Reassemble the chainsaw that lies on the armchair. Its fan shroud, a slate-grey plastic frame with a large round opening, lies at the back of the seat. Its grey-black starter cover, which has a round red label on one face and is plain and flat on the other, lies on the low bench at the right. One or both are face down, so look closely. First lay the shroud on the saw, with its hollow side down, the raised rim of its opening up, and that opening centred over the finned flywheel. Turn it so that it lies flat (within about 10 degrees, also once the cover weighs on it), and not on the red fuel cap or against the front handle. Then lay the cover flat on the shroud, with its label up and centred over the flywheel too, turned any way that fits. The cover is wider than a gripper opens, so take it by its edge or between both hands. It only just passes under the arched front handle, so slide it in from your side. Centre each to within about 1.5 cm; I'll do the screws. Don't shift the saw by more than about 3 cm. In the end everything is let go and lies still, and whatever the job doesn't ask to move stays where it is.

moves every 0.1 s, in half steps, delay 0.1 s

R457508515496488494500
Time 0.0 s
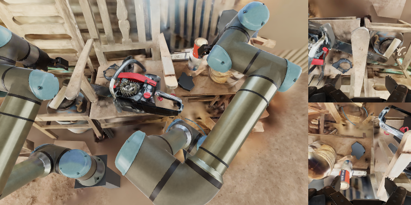C559 R567636397495587548401500490088 L392638381497589546400500494087

R412516530491476487500
R375522543487466483494
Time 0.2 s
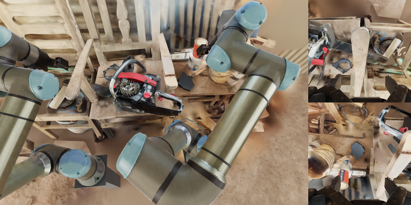C559 R562637398495588547401502486088 L392638381497589546400500494087

R372522545487466481494
R364524548487464481491
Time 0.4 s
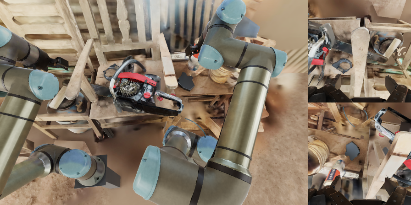C559 R548639403495591541404507472082 L392638381497589546400500494087

R358524550487462481500
R356524552485460483493
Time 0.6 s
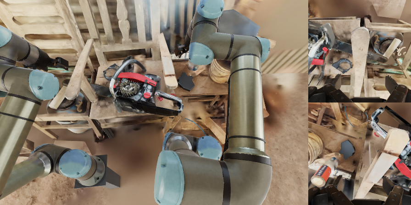C559 R538641407496592538408511463080 L392638381497589546400500494087

R356524552485460485500
R356524552485458485493
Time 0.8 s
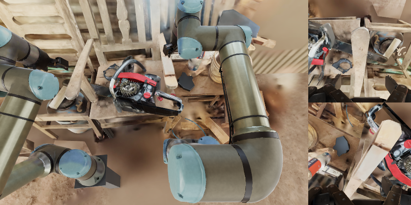C559 R522644413496595532416514448075 L392638381497589546400500494087

R356526550485458485500
R356526550485458487493
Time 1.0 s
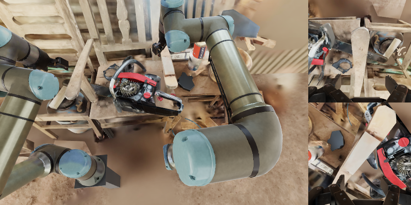C559 R512646416496596528422515440073 L392638381497589546400500494087

R356526552485460487500
R356526552485458489493
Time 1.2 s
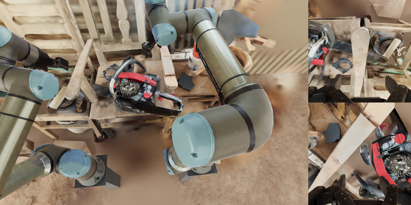C559 R498648420497597523431515429069 L392638381497589546400500494087

R356526552485458489500
R356526550485456491494
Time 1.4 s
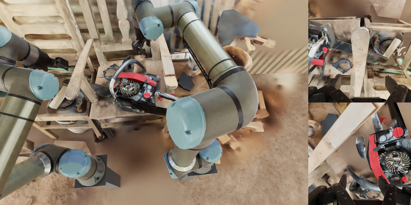C559 R482651426498599517445513418064 L392638381497589546400500494087

R356528550484458493500
R356528550484456495493
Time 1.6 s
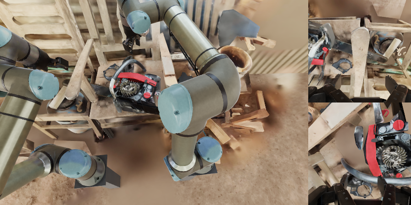C559 R472652430499599513454511412062 L392638381497589546400500494087

R354526550484458495500
R362534546484458495493
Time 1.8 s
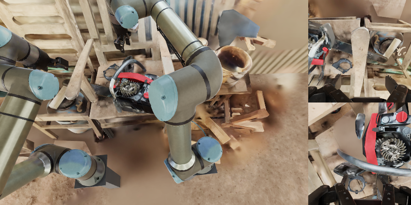C559 R459655434499600508466507406059 L392638381497589546400500494087

R370544545484462495500
R395560540486466497495
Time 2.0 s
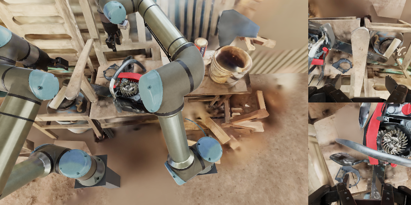C559 R443659440500600501482501402054 L392638381497589546400500494087

R409572535488470499500
R436592527490474499500
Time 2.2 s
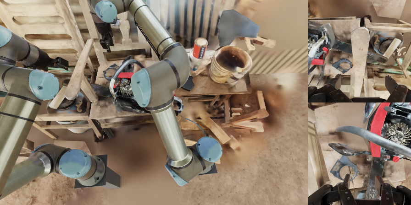C559 R435665443501600498492498400052 L392638381497589546400500494087

R448604522492478499500
R465616517494482500500
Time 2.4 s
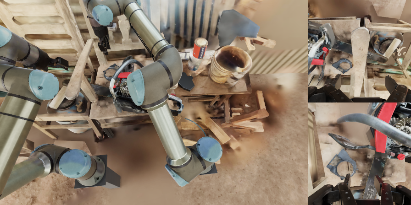C559 R430674445501600495499495400052 L392638381497589546400500494087

R469620516494484502500
R475624516494486502500
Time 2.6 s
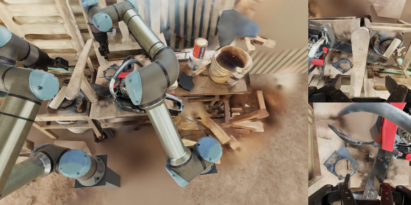C559 R427684447501600493505493400052 L392638381497589546400500494087

R475624516494486500500
R477622514494486500500
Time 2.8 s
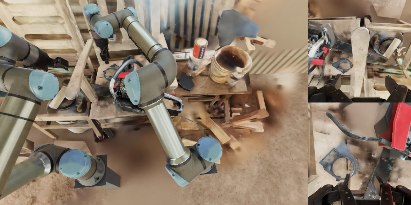C559 R425696448501600492509492401052 L392638381497589546400500494087

R477620510494486500500
R483612507494488502500
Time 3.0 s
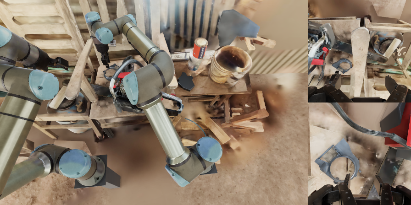C559 R423704449502600490512490401052 L392638381497589546400500494087

R486606503496492500500
R492586499
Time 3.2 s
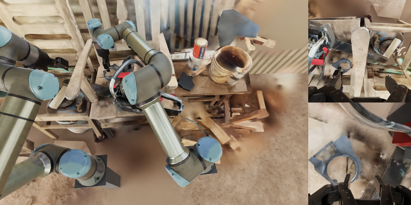C559 R421716450502599488517488402052 L392638381497589546400500494087

R494570498498498500500
R498546498
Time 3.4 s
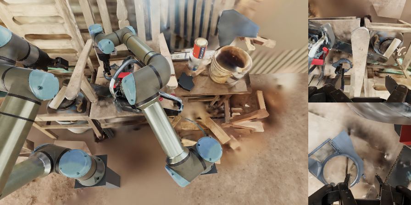C559 R421721450502599488517488402052 L392638381497589546400500494087

R498534498
R500516498
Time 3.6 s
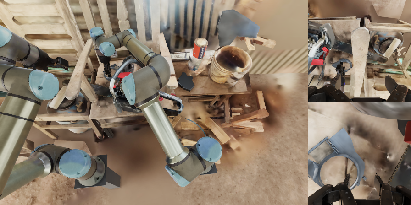C559 R421725450502599488517488402052 L392638381497589546400500494087

R500508500
R500504500
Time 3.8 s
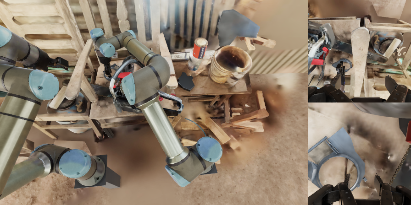C559 R421726449502599488517488402052 L392638381497589546400500494087

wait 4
R500520496
R502538494500502500500
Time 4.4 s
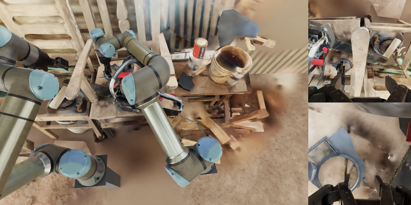C559 R421727450502599488517488402052 L392638381497589546400500494087

R503546492
R501542492
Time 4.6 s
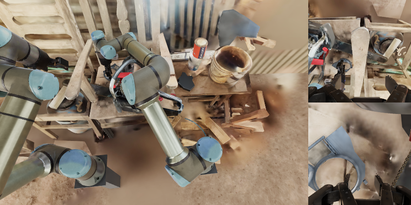C559 R421730449502599488517488402052 L392638381497589546400500494087

R500534494
R500528494
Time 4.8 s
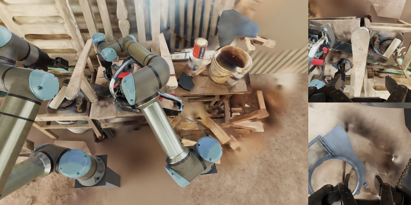C559 R421735448502599488517488402052 L392638381497589546400500494087

R500518498
R500512498
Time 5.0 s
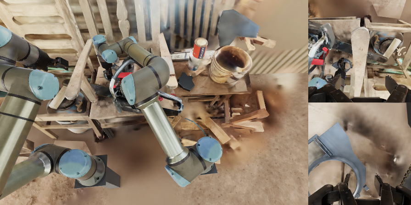C559 R421737448502599488517488402052 L392638381497589546400500494087

R500506498500500500460
R500502498500500500460
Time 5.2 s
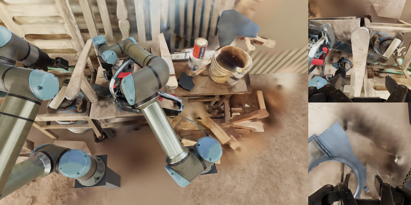C559 R421737448502599488517488402051 L392638381497589546400500494087

R500500498500500500460
R498498500500500500465
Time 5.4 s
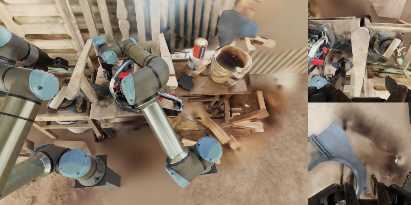C559 R421738448502599487517487402030 L392638381497589546400500494087

R498498500500500500475
R498498500502502500475
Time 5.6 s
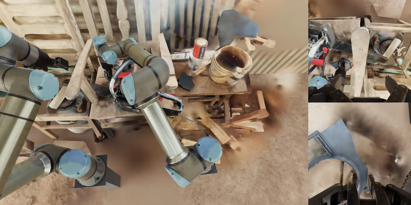C559 R421738448502599488517487402026 L392638381497589546400500494087

R500500500500502500475
hold
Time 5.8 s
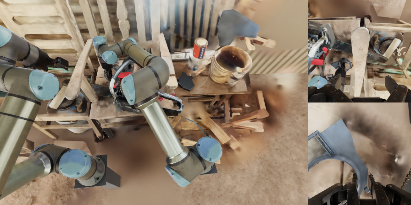C559 R421738448502599488516488402026 L392638381497589546400500494087

hold
hold
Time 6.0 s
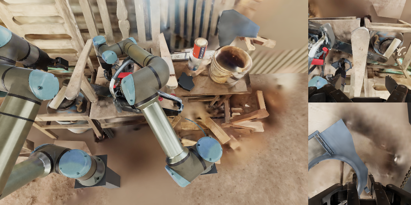C559 R421737448502599488516488402026 L392638381497589546400500494087

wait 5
R498472502
R494442504
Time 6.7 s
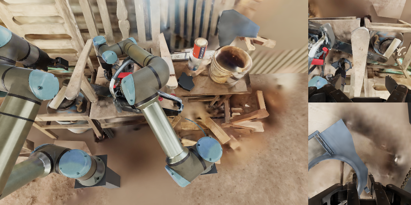C559 R421737448502599487516487402026 L392638381497589546400500494087

R492406505
R488388505
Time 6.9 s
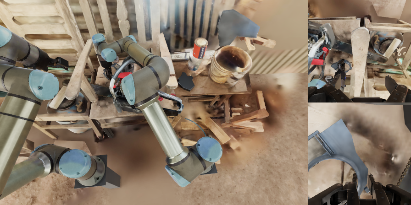C559 R421730448502599487516487402026 L392638381497589546400500494087

R486372503
R486362503
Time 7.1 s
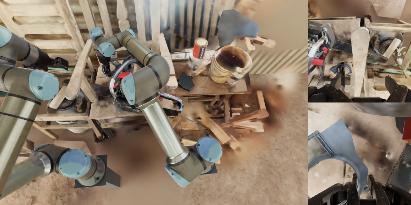C559 R420722449502599487516487402026 L392638381497589546400500494087

R492352497
R499352488502500500490
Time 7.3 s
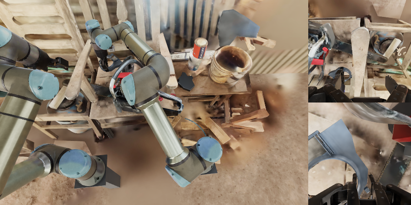C559 R419706449502599488516487402026 L392638381497589546400500494087

R512356473504502500490
R521350463
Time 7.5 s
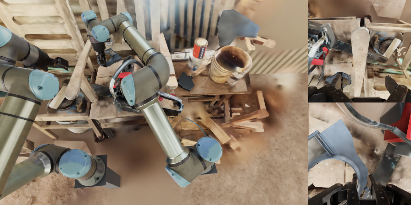C559 R419697448502599488515487402026 L392638381497589546400500494087

R538356449506504500490
R547366437504504500490
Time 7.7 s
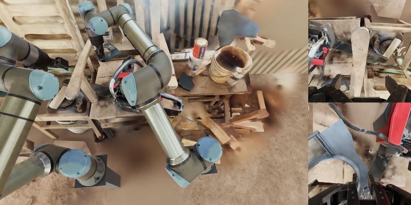C559 R421684444501599489514489402026 L392638381497589546400500494087

R564384420506506500490
R570400415506504500490
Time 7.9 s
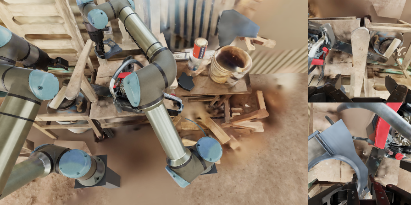C559 R426672438501600490513490401026 L392638381497589546400500494087

R585424402506506500490
R594436397506506500490
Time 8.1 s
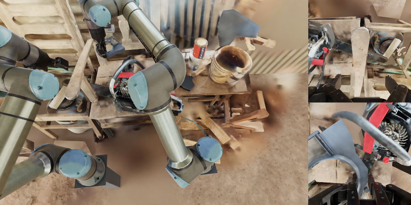C559 R434662428501600492511492401026 L392638381497589546400500494087

R602454387506506502490
R602460387508504503490
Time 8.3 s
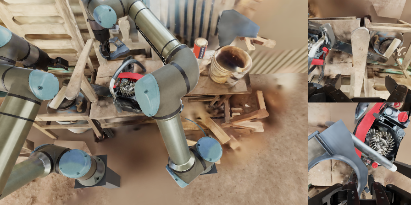C559 R444658418501600494509494401026 L392638381497589546400500494087

R602480387506504502490
R602494389506504500490
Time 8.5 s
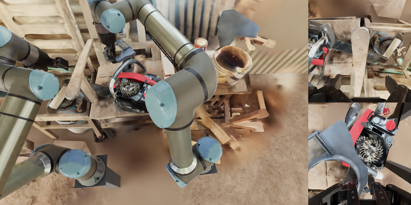C559 R451656410500600495508495400026 L392638381497589546400500494087

R600520393506506500490
R596532395506504500490
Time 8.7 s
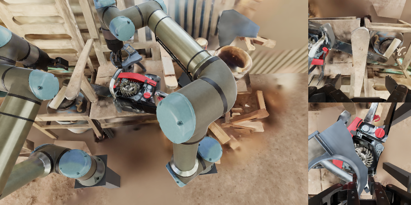C559 R462657397500600497506497400025 L392638381497589546400500494087

R576554413
R559562428504502500490
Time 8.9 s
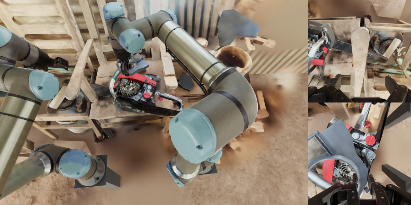C559 R469661390500600498505498400025 L392638381497589546400500494087

R527574456
R508574471
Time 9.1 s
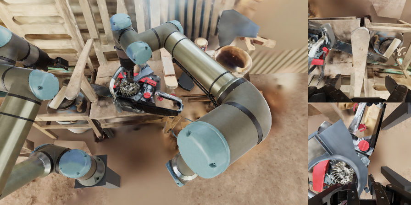C559 R474669383499600500504500400025 L392638381497589546400500494087

R480576493
R470574504
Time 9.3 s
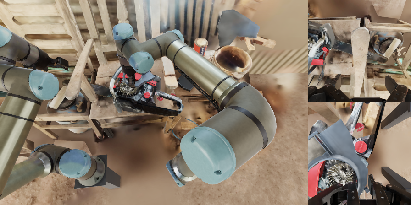C559 R473674382499600500504500400025 L392638381497589546400500494087

R465562511
R469554510
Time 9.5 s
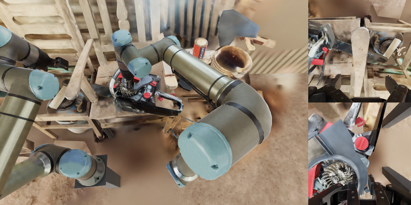C559 R470682383499600500504500400025 L392638381497589546400500494087

R477536506
R484526505
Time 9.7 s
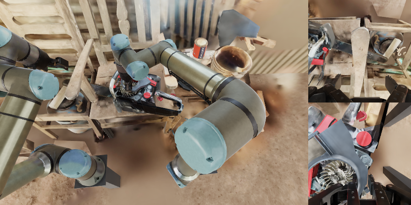C559 R468685384499600500504500400025 L392638381497589546400500494087

R494510502
R498504500
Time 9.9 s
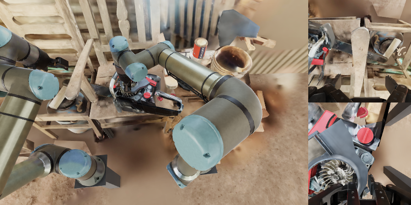C559 R466688384499600500504500400025 L392638381497589546400500494087

hold
hold
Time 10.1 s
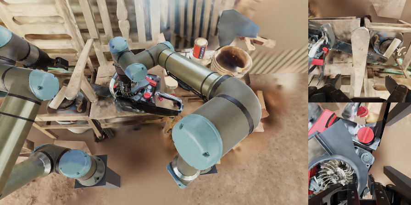C559 R466688384499600500504500400025 L392638381497589546400500494087

hold
R496508502492500501490
R494520506484500501490
R491530507478500502490
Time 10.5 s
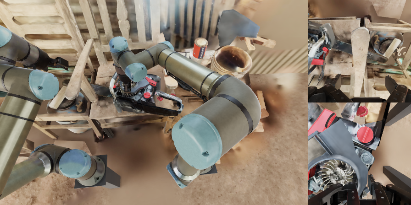C559 R466689385499600495504495400025 L392638381497589546400500494087

R491532507478498502490
R492528505484498501490
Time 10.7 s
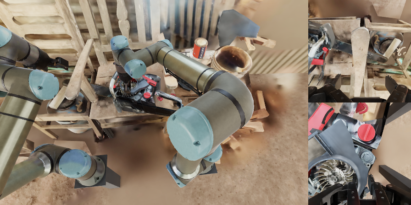C559 R465692385498599488505488401025 L392638381497589546400500494087

R492524505490498501490
R496516504
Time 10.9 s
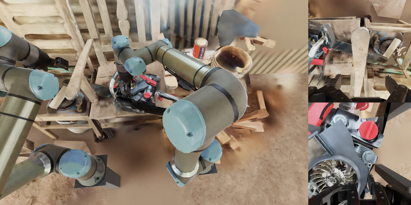C559 R465694386499599485505485401025 L392638381497589546400500494087

R496512502
R500506500
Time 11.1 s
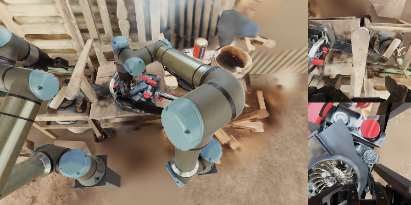C559 R464695386498599484506484401025 L392638381497589546400500494087

R500506500
R500504500500500498522
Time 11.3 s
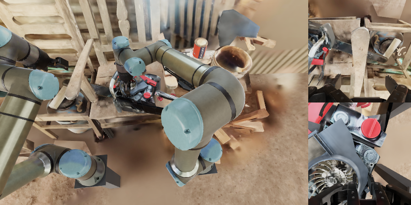C559 R464695386498599484506485401025 L392638381497589546400500494087

R500504500500500498522
R500504500500500500522
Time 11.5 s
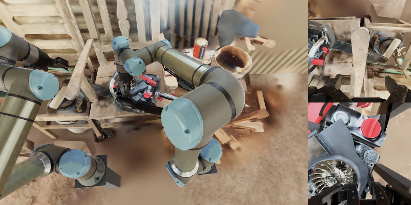C559 R464696386499599485505485401032 L392638381497589546400500494087

R500500500500500500515
hold
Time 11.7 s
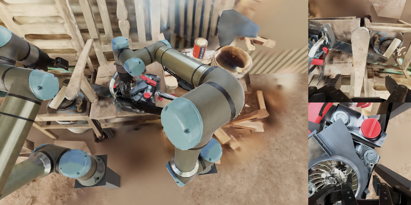C559 R464696386498599484506484401047 L392638381497589546400500494087

hold
hold
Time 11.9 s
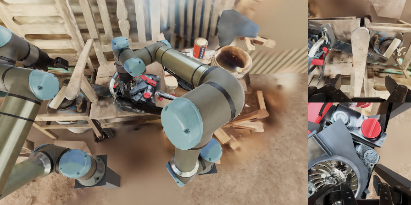C559 R464696386499599484505485401047 L392638381497589546400500494087

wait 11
R502476500
R506452500
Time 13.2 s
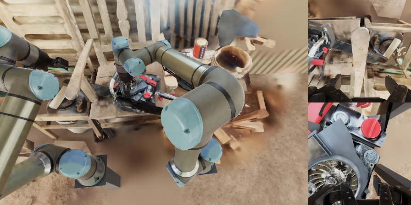C559 R464695386499599484505484401047 L392638381497589546400500494087

R516426499
R524420496
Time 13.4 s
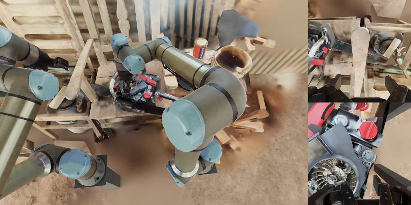C559 R465690386499599484505485401047 L392638381497589546400500494087

R538408495500504500500
R548402496
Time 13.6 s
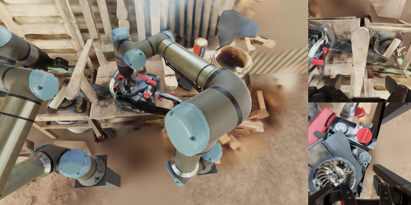C559 R467683385499599484505484401047 L392638381497589546400500494087

R572404505502514498500
R585410514502520498500
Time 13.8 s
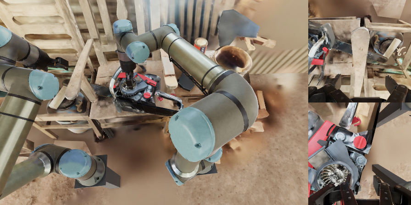C559 R472674385499599484503485401047 L392638381497589546400500494087

R606424530504536496500
R613432542504542496500
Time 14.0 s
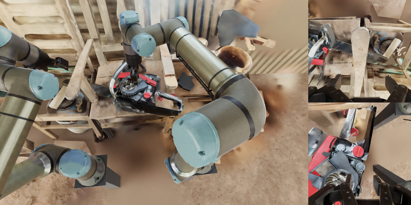C559 R483664387498599486493486401047 L392638381497589546400500494087

R626446555506552494500
R630450562507556492500
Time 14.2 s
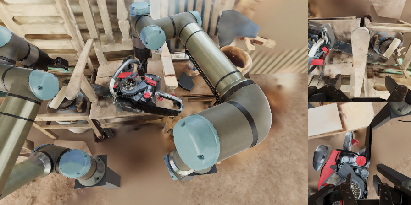C559 R491660391498599487481487403047 L392638381497589546400500494087

R636456564507560492500
R636454566506560494500
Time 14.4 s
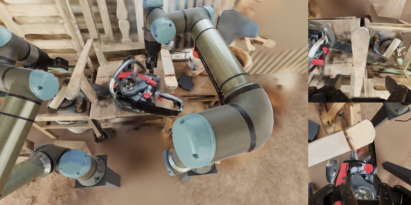C559 R506654398498600491459491409047 L392638381497589546400500494087

R636456566506560496500
R636454566506560496500
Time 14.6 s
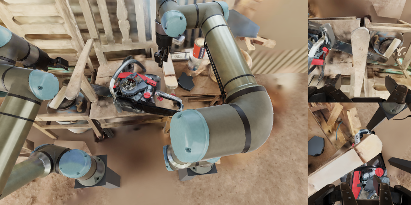C559 R519650404498600493442493419047 L392638381497589546400500494087

R634460566506560496500
R631466568506558496500
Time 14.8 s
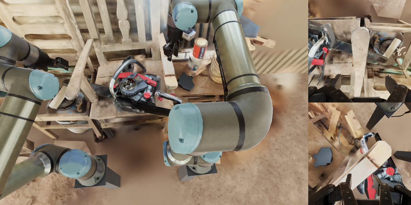C559 R531646410498600496428496431047 L392638381497589546400500494087

R615492569504554498500
R605512572504552498500
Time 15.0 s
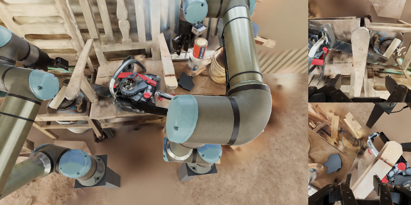C559 R540644414498600497419497442047 L392638381497589546400500494087

R585548576504548500500
R574570580506544500500
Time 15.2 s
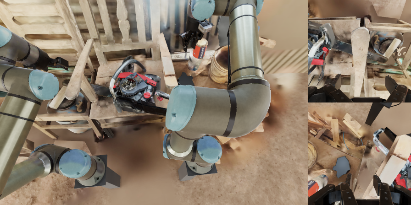C559 R551647423498600499409498459047 L392638381497589546400500494087

R556602582504540500500
R548616584504538500500
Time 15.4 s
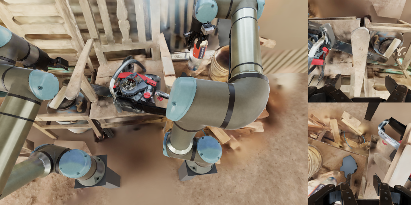C559 R557655430498600502404499471047 L392638381497589546400500494087

R542628583504536502500
R544628583504536502500
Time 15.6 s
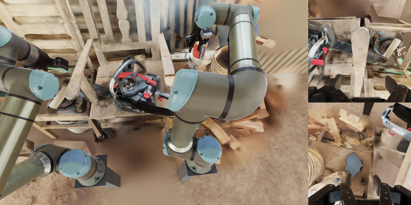C559 R560666438498600503402499483047 L392638381497589546400500494087

R534630581504532502500
R528630578502528500500
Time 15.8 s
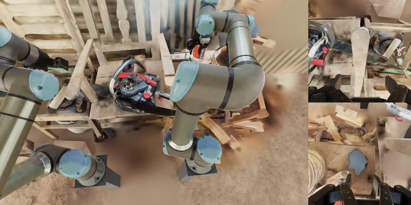C559 R563675444498600504400499491047 L392638381497589546400500494087

R517634569502520502500
R511634567500516502500
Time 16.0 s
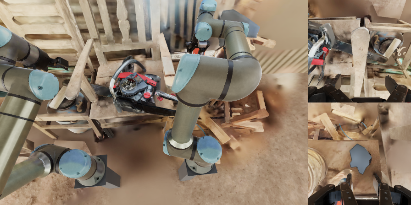C559 R565686451498600506400499499047 L392638381497589546400500494087

R497636562500510502500
R490636559
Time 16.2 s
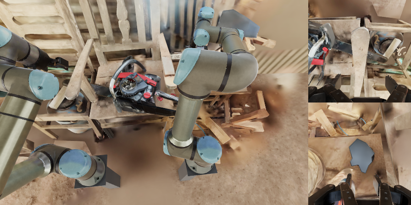C559 R566698457498600506400498504047 L392638381497589546400500494087

R484636553
R484634549
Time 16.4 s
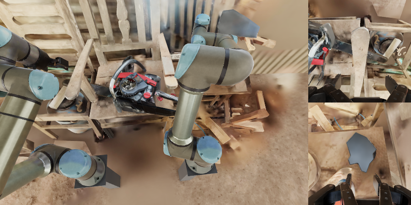C559 R565714464498600506400498505047 L392638381497589546400500494087

R485624541
R487616535
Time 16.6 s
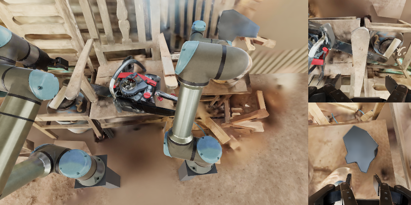C559 R564723467498600506400498505047 L392638381497589546400500494087

R492592525
R495576520
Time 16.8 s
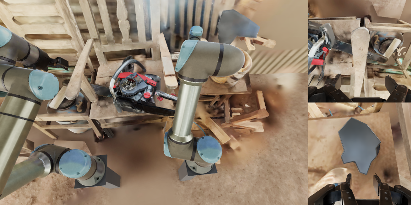C559 R562735470498600506400498505047 L392638381497589546400500494087

R497548512
R497536508
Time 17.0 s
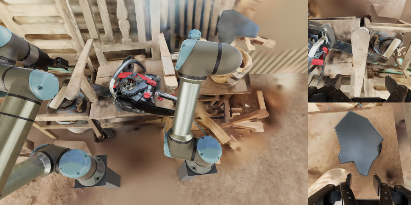C559 R562738471498600506400498505047 L392638381497589546400500494087

R500518504
R500510502
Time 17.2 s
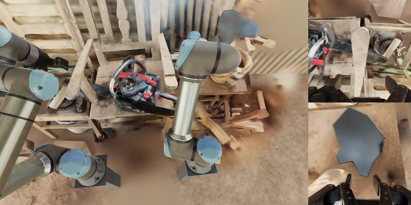C559 R562742472498600506400498505047 L392638381497589546400500494087

hold
hold
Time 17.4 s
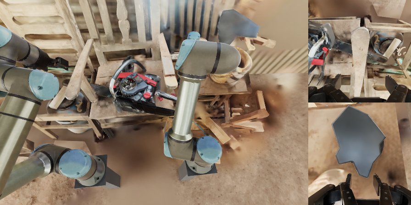C559 R562742472498600506400498505047 L392638381497589546400500494087

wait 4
R496522506
R493544512
R491556511
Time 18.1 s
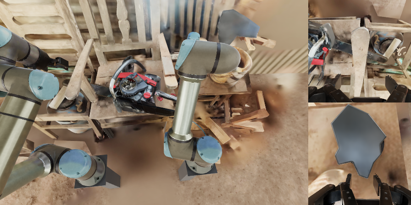C559 R562744473498600506400498505047 L392638381497589546400500494087

R493552510
R496542502
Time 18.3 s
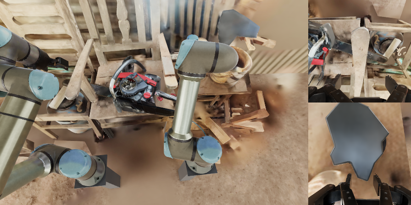C559 R561749474498600506400498505047 L392638381497589546400500494087

R498536496
R497520480500494498500
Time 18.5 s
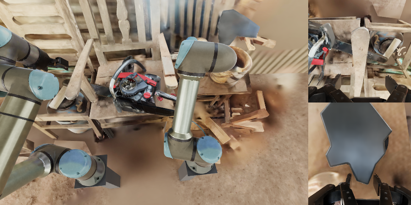C559 R561753474498600506400498505047 L392638381497589546400500494087

R494514468500490498500
R485506457500470498500
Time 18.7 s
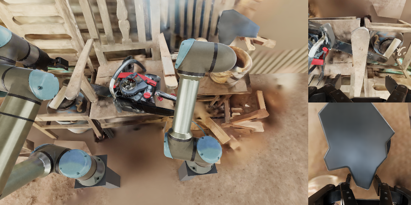C559 R560755471499600505400498502047 L392638381497589546400500494087

R479500454502456498500
R476500448502440496500
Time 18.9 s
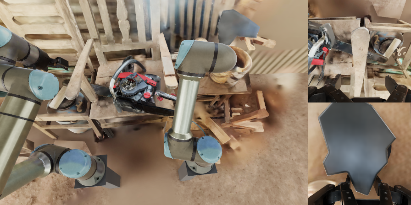C559 R559756468499600506400499494047 L392638381497589546400500494087

R480500444502436496500
R498500446500448496500
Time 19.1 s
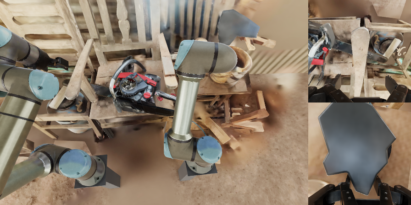C559 R557756463499600506403500475047 L392638381497589546400500494087

R514498449500462498500
R533500454500482500500
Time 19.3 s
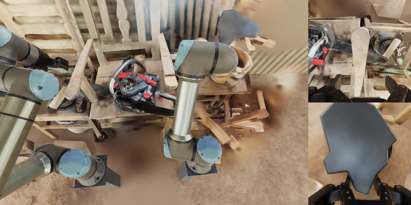C559 R557756457499600506410501457047 L392638381497589546400500494087

R541500459500492500500
R547500461
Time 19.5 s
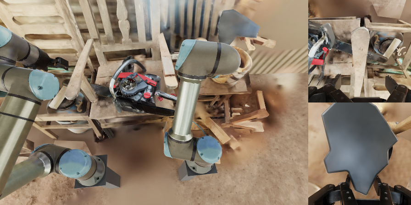C559 R560757454498600506411501454047 L392638381497589546400500494087

R547500461
R538500471
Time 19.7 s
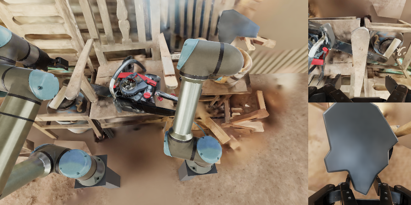C559 R564757451498600505411501454047 L392638381497589546400500494087

R528500480
R510480495
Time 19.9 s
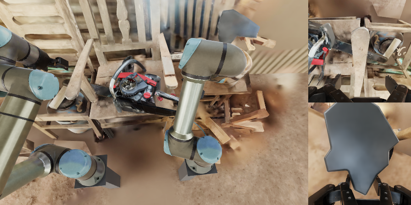C559 R568757448499600505411501454047 L392638381497589546400500494087

R502464502
R498440506
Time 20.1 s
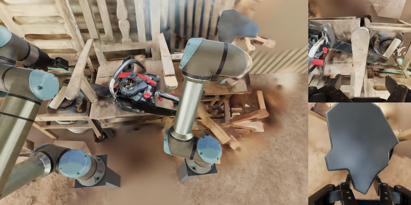C559 R568755448498600505411501454047 L392638381497589546400500494087

R498432504
R500438502
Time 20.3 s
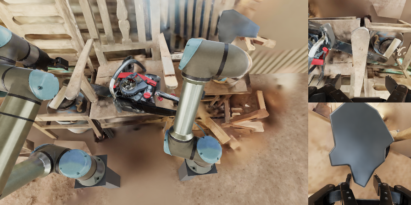C559 R568750448498600505411501454047 L392638381497589546400500494087

R500454500
R500476500
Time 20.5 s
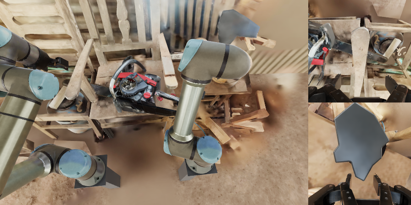C559 R568745448498600505411501454047 L392638381497589546400500494087

R500488500
hold
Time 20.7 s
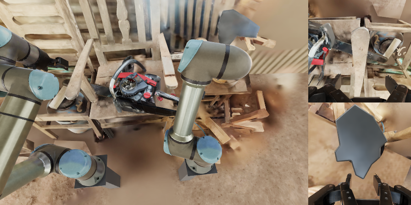C559 R568743448498600505411501454047 L392638381497589546400500494087

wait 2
R520494475511514517500
R540490451520530532500
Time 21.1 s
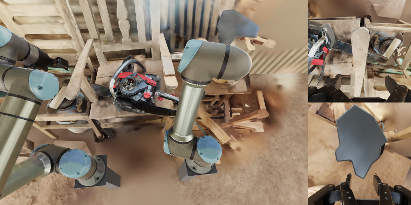C559 R568743448498600506411501455047 L392638381497589546400500494087

R557486432527542546500
R557486430525542548500
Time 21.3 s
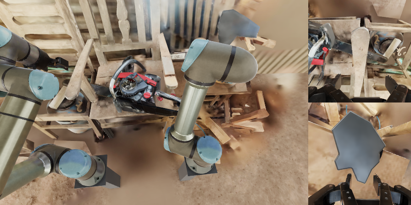C559 R572742443487598514407493464047 L392638381497589546400500494087

R562486424524544554500
R564484422522544558500
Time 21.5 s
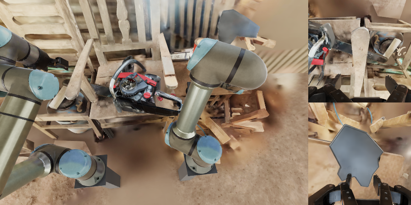C559 R578741436474594524405480476047 L392638381497589546400500494087

R564488424519544564505
R560492426517540565505
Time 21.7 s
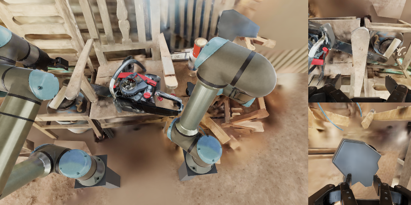C559 R585739427458583538409459490047 L392638381497589546400500494087

R551506436513536567506
R544518443511534567500
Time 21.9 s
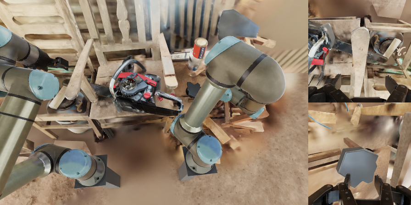C559 R589739422450574545417445497052 L392638381497589546400500494087

R535536456507530569500
R529544464507526569500
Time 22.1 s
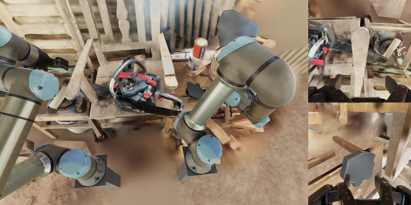C559 R594742416438556555434425504053 L392638381497589546400500494087

R522552476503520566500
R518554479503518562500
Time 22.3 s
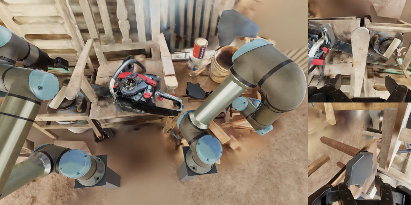C559 R596746414432541560453412506053 L392638381497589546400500494087

R511550485502512552500
R509542489503510544500
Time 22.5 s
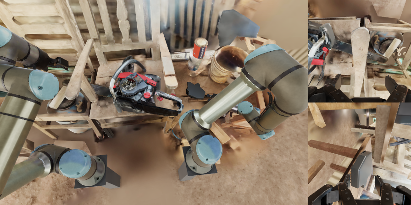C559 R597750412429531563466406508053 L392638381497589546400500494087

R507528492500506530500
R506520494500504522500
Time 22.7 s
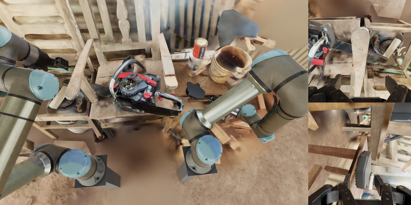C559 R598753412427521565479403508053 L392638381497589546400500494087

R502510496499502510500
R500506500
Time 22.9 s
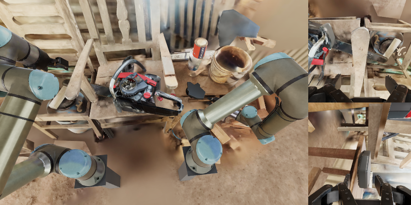C559 R598755411426517566484402508053 L392638381497589546400500494087

hold
hold
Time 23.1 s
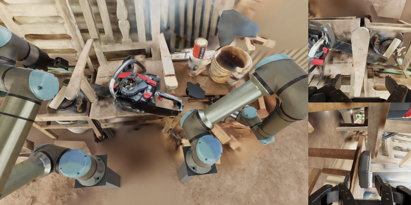C559 R598755411426516566485401508053 L392638381497589546400500494087

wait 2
R492502505509500509500
R485504513517500519500
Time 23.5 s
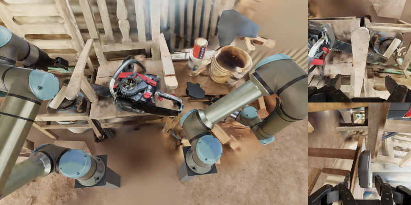C559 R598755411426515566486401507053 L392638381497589546400500494087

R478508520520500524500
R476506522518500521500
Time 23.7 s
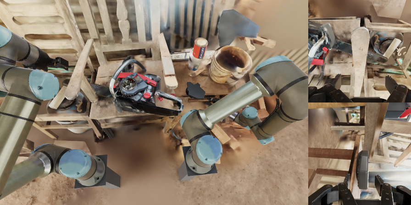C559 R596756413426504567495400500053 L392638381497589546400500494087

R472504522513500513500
R474502522507500509500
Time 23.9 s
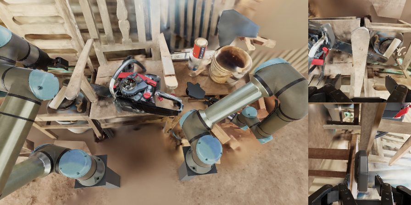C559 R594756415426497567500400495053 L392638381497589546400500494087

R474502522
R478500520
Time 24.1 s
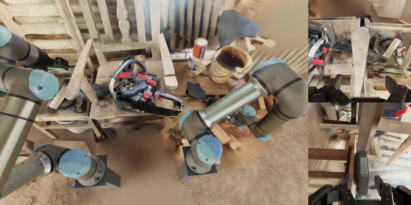C559 R592756417426496567501400494053 L392638381497589546400500494087

R483500515
R487500509
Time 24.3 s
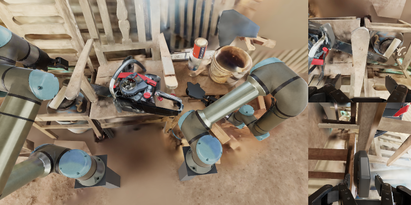C559 R589756419426495567501400494053 L392638381497589546400500494087

R494500504500500500460
R496500502500500500460
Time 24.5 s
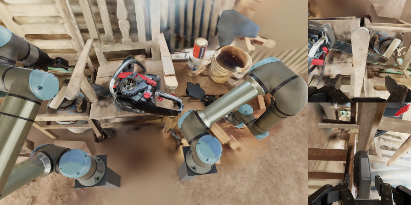C559 R589756419426495567501400494052 L392638381497589546400500494087

R500500500500500500460
R500500500500500500464
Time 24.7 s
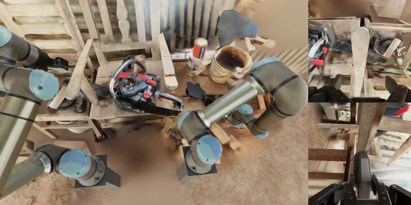C559 R589756419426495567501400494028 L392638381497589546400500494087

R500500500500500500472
R500500500500500500472
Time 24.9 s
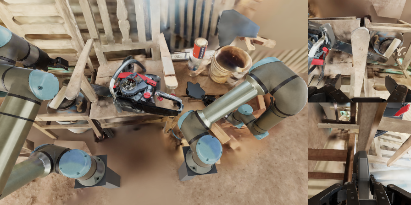C559 R589756419426495567501400494028 L392638381497589546400500494087

R500500500500500500472
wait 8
R498474498
R498446498500500496490
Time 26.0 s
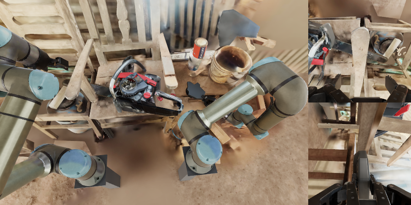C559 R589756419426495567501400494028 L392638381497589546400500494087

R492414493499500490490
R487404489497498486490
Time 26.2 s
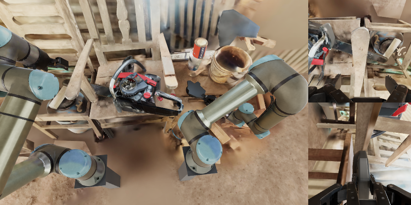C559 R588750419426496567500400494028 L392638381497589546400500494087

R477386482496498478490
R474376478496498472490
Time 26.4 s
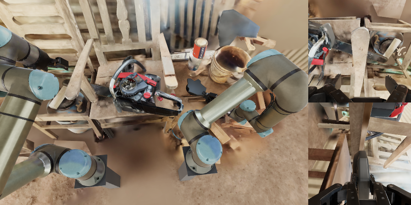C559 R586739418425502566493400496028 L392638381497589546400500494087

R468362474495498464490
R466358471495498460490
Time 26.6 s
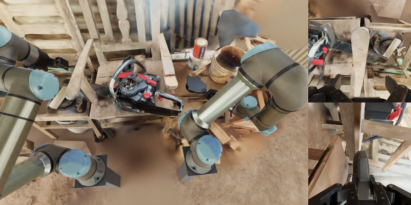C559 R584726415425512566482402497028 L392638381497589546400500494087

R464352473501494452490
R464352477510492449490
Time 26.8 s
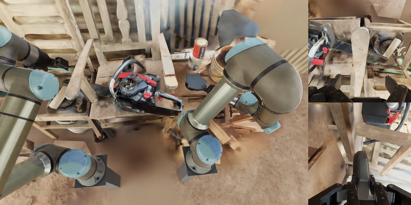C559 R581716413427520565471404498028 L392638381497589546400500494087

R461354485520486439490
R459354489527484434490
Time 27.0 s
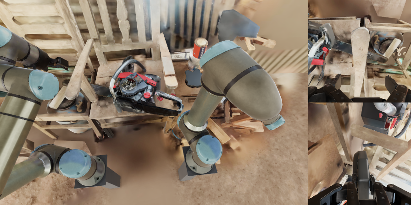C559 R578702412429530564455411493028 L392638381497589546400500494087

R460352495536478424490
R462350497540474423490
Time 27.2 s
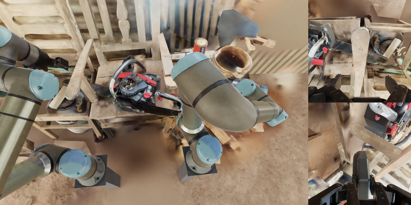C559 R573686411435542563434428479028 L392638381497589546400500494087

R462350499540466419490
R460352499538464419490
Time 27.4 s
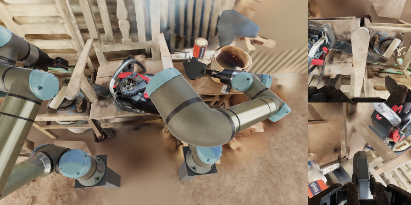C559 R570672410440550563421451464028 L392638381497589546400500494087

R450362496538460421490
R440376494538460425490
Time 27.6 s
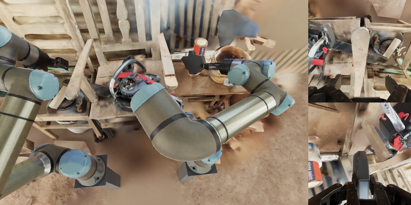C559 R567662410445556562417471453028 L392638381497589546400500494087

R419400488539458429490
R405416483539458433490
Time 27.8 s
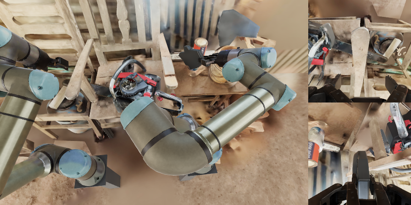C559 R561651410451560562420497440028 L392638381497589546400500494087

R379444475541456437490
R368460472540458441490
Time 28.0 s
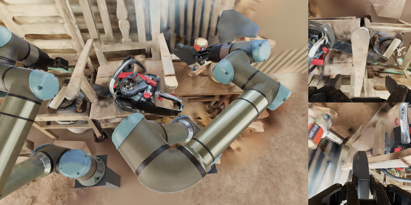C559 R552644408455562564431522431028 L392638381497589546400500494087

R352476467542458443490
R350478467542458445490
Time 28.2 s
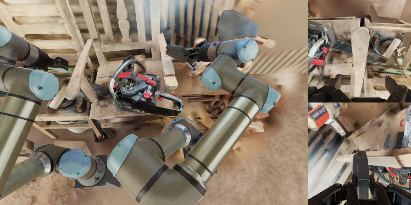C559 R536640405459562567452548427028 L392638381497589546400500494087

R354488463542460447490
R360494462540462449490
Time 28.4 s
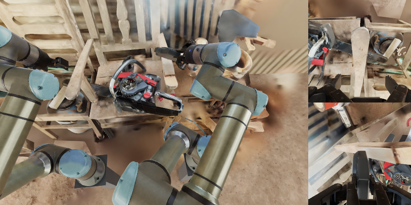C559 R525639402460560569466561428028 L392638381497589546400500494087

R377510455539470457490
R387524452539476465490
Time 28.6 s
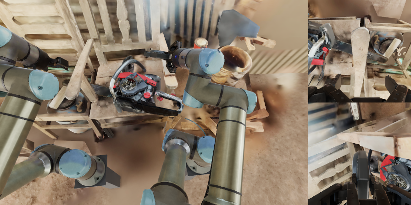C559 R513638399461557572485574434028 L392638381497589546400500494087

R412548443540484477490
R422560438541488485490
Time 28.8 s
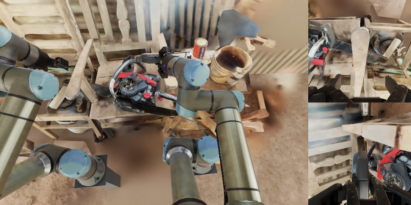C559 R503641394462552577498582443028 L392638381497589546400500494087

R441574432541494493490
R443580430540496497490
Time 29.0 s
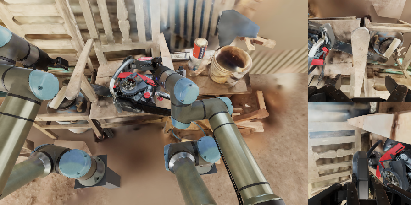C559 R496646388461543582503589455028 L392638381497589546400500494087

R451586434538498497490
R452584444536498499490
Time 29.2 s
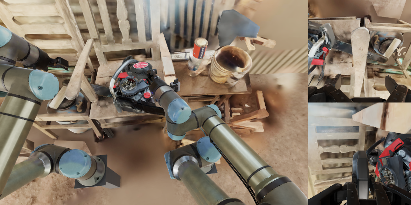C559 R491654382460532586505594467028 L392638381497589546400500494087

R470556468522500500490
R472556478518500501490
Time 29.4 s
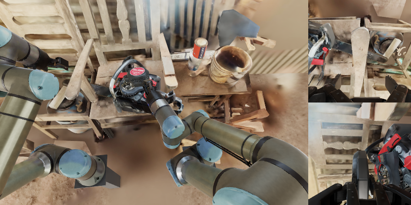C559 R486662376460521589505598479028 L392638381497589546400500494087

R471562484520500501490
R465586489522500502490
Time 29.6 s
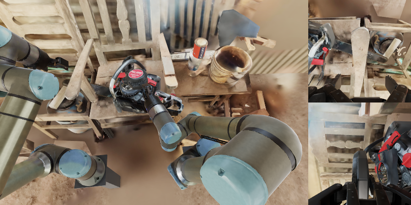C559 R485665375460517590504598483028 L392638381497589546400500494087

R472578502520502503490
R477564512514502503490
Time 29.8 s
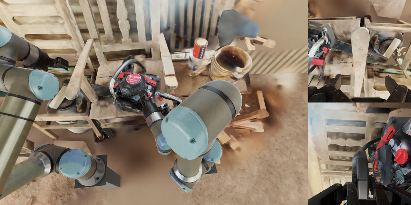C559 R482673374460511591504599490028 L392638381497589546400500494087

R483554515510502503490
R489536511506502502490
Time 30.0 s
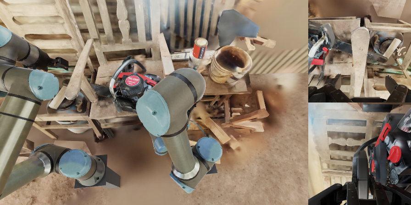C559 R480678376460506592502600494028 L392638381497589546400500494087

R491526507
R496512502
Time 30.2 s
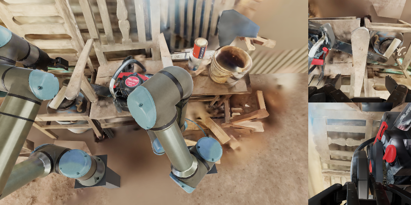C559 R478682377461504592502600496028 L392638381497589546400500494087

R498504502
hold
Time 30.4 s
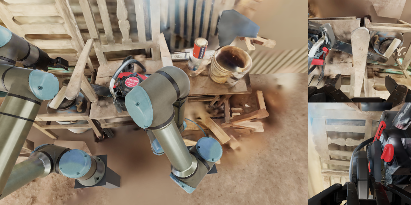C559 R478683377461504592502600496028 L392638381497589546400500494087

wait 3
R491502507
R483504517
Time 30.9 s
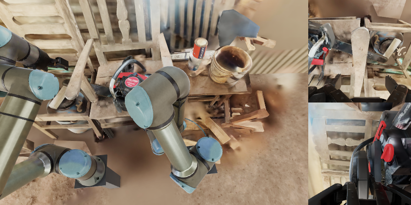C559 R478683377461504592501600496028 L392638381497589546400500494087

R474504524
R472506526
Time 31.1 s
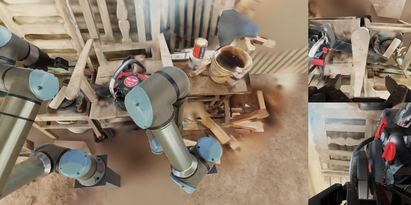C559 R476683379461504592501600496028 L392638381497589546400500494087

R474506522
R479508518
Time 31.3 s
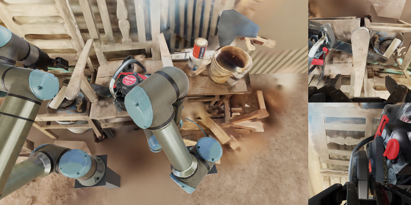C559 R473683381461504592501600496028 L392638381497589546400500494087

R487510511
R494512506
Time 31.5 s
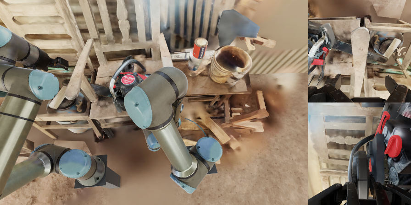C559 R472684383461504592501600496028 L392638381497589546400500494087

R498510500
R500508500
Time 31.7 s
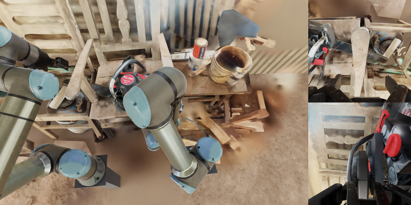C559 R471685383461504592502600496028 L392638381497589546400500494087

R500504500
hold
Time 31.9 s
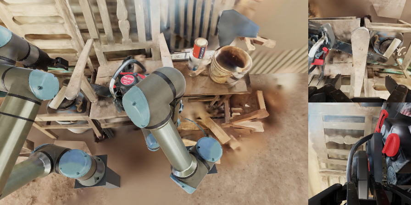C559 R471685383461504592501600496028 L392638381497589546400500494087

hold
hold
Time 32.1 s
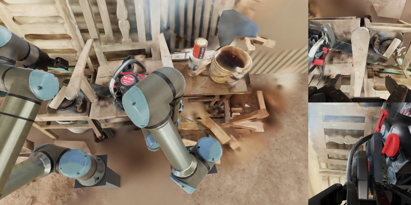C559 R471685383461504592501600496028 L392638381497589546400500494087

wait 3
R500506500
R500506500
R500506500502500500514
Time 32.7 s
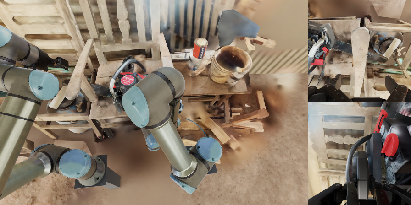C559 R471686383461504592502600496028 L392638381497589546400500494087

R500504500502500500508
R500506500502500500516
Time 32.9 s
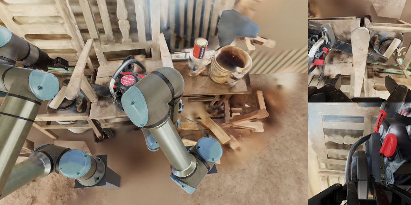C559 R471687383461504592502600497034 L392638381497589546400500494087

R500504500500500500510
R502504494500500500506
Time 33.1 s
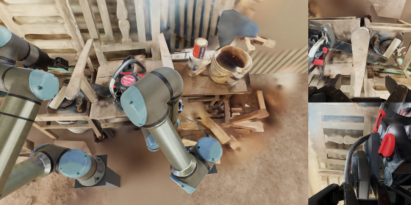C559 R471687383461504592502600497043 L392638381497589546400500494087

R505502490
R510500477
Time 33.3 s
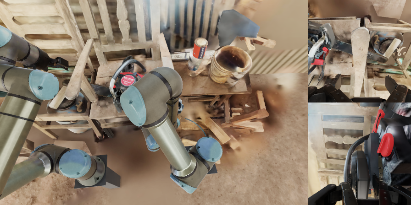C559 R471688382461504592502600497044 L392638381497589546400500494087

R514500469
R519488459498496500500
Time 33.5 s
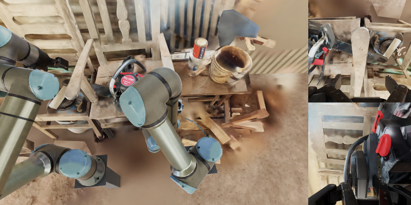C559 R472688380461504592502600497044 L392638381497589546400500494087

R523476456498494500500
R523448456494488498514
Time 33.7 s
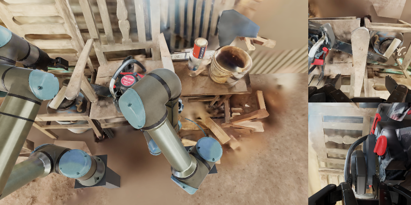C559 R474687377460505591502600496044 L392638381497589546400500494087

R525434458492486495514
R525424464490482495524
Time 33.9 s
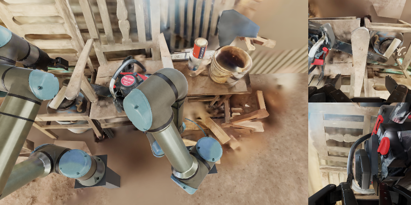C559 R476683373457507590504600494050 L392638381497589546400500494087

R523426466490482495512
R518442475494488498512
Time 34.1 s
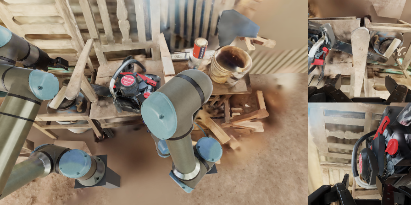C559 R478676369452511587506599491063 L392638381497589546400500494087

R513456481496492500500
R507484492
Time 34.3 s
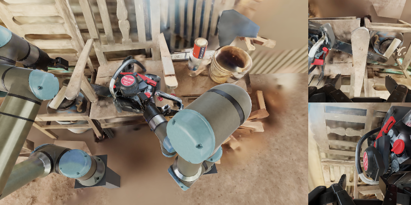C559 R480671367448513585507599489069 L392638381497589546400500494087

R504490496
hold
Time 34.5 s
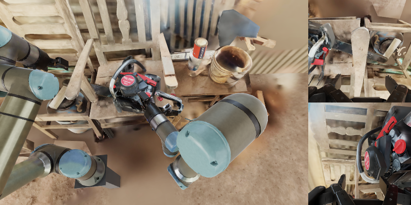C559 R480669366447514584507599488070 L392638381497589546400500494087

hold
hold
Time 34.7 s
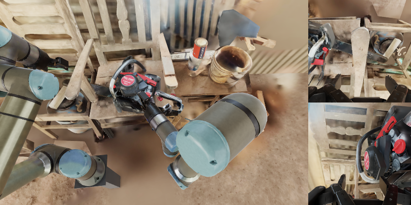C559 R480669366447514584507599488070 L392638381497589546400500494087

hold
hold
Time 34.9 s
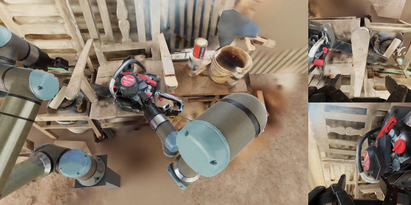C559 R480669366447514584507599488070 L392638381497589546400500494087

hold
hold
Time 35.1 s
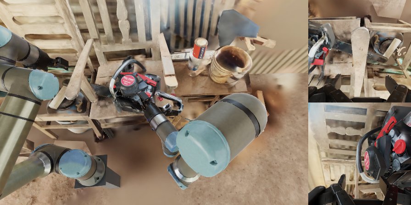C559 R481669366447514584507599488070 L392638381497589546400500494087

hold
hold
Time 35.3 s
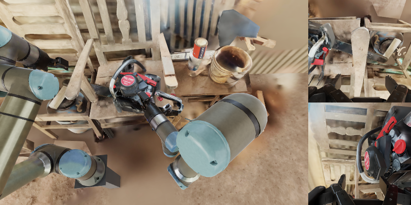C559 R481669366447514584507599488070 L392638381497589546400500494087

hold
hold
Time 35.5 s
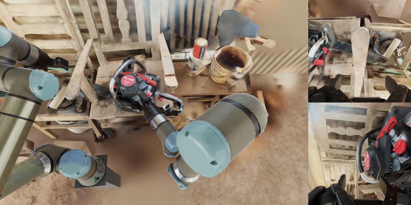C559 R481669366447514584507599488070 L392638381497589546400500494087

hold
hold
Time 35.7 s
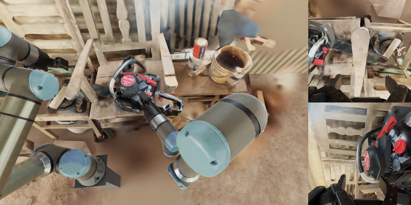C559 R481669366447514584507599488070 L392638381497589546400500494087

done
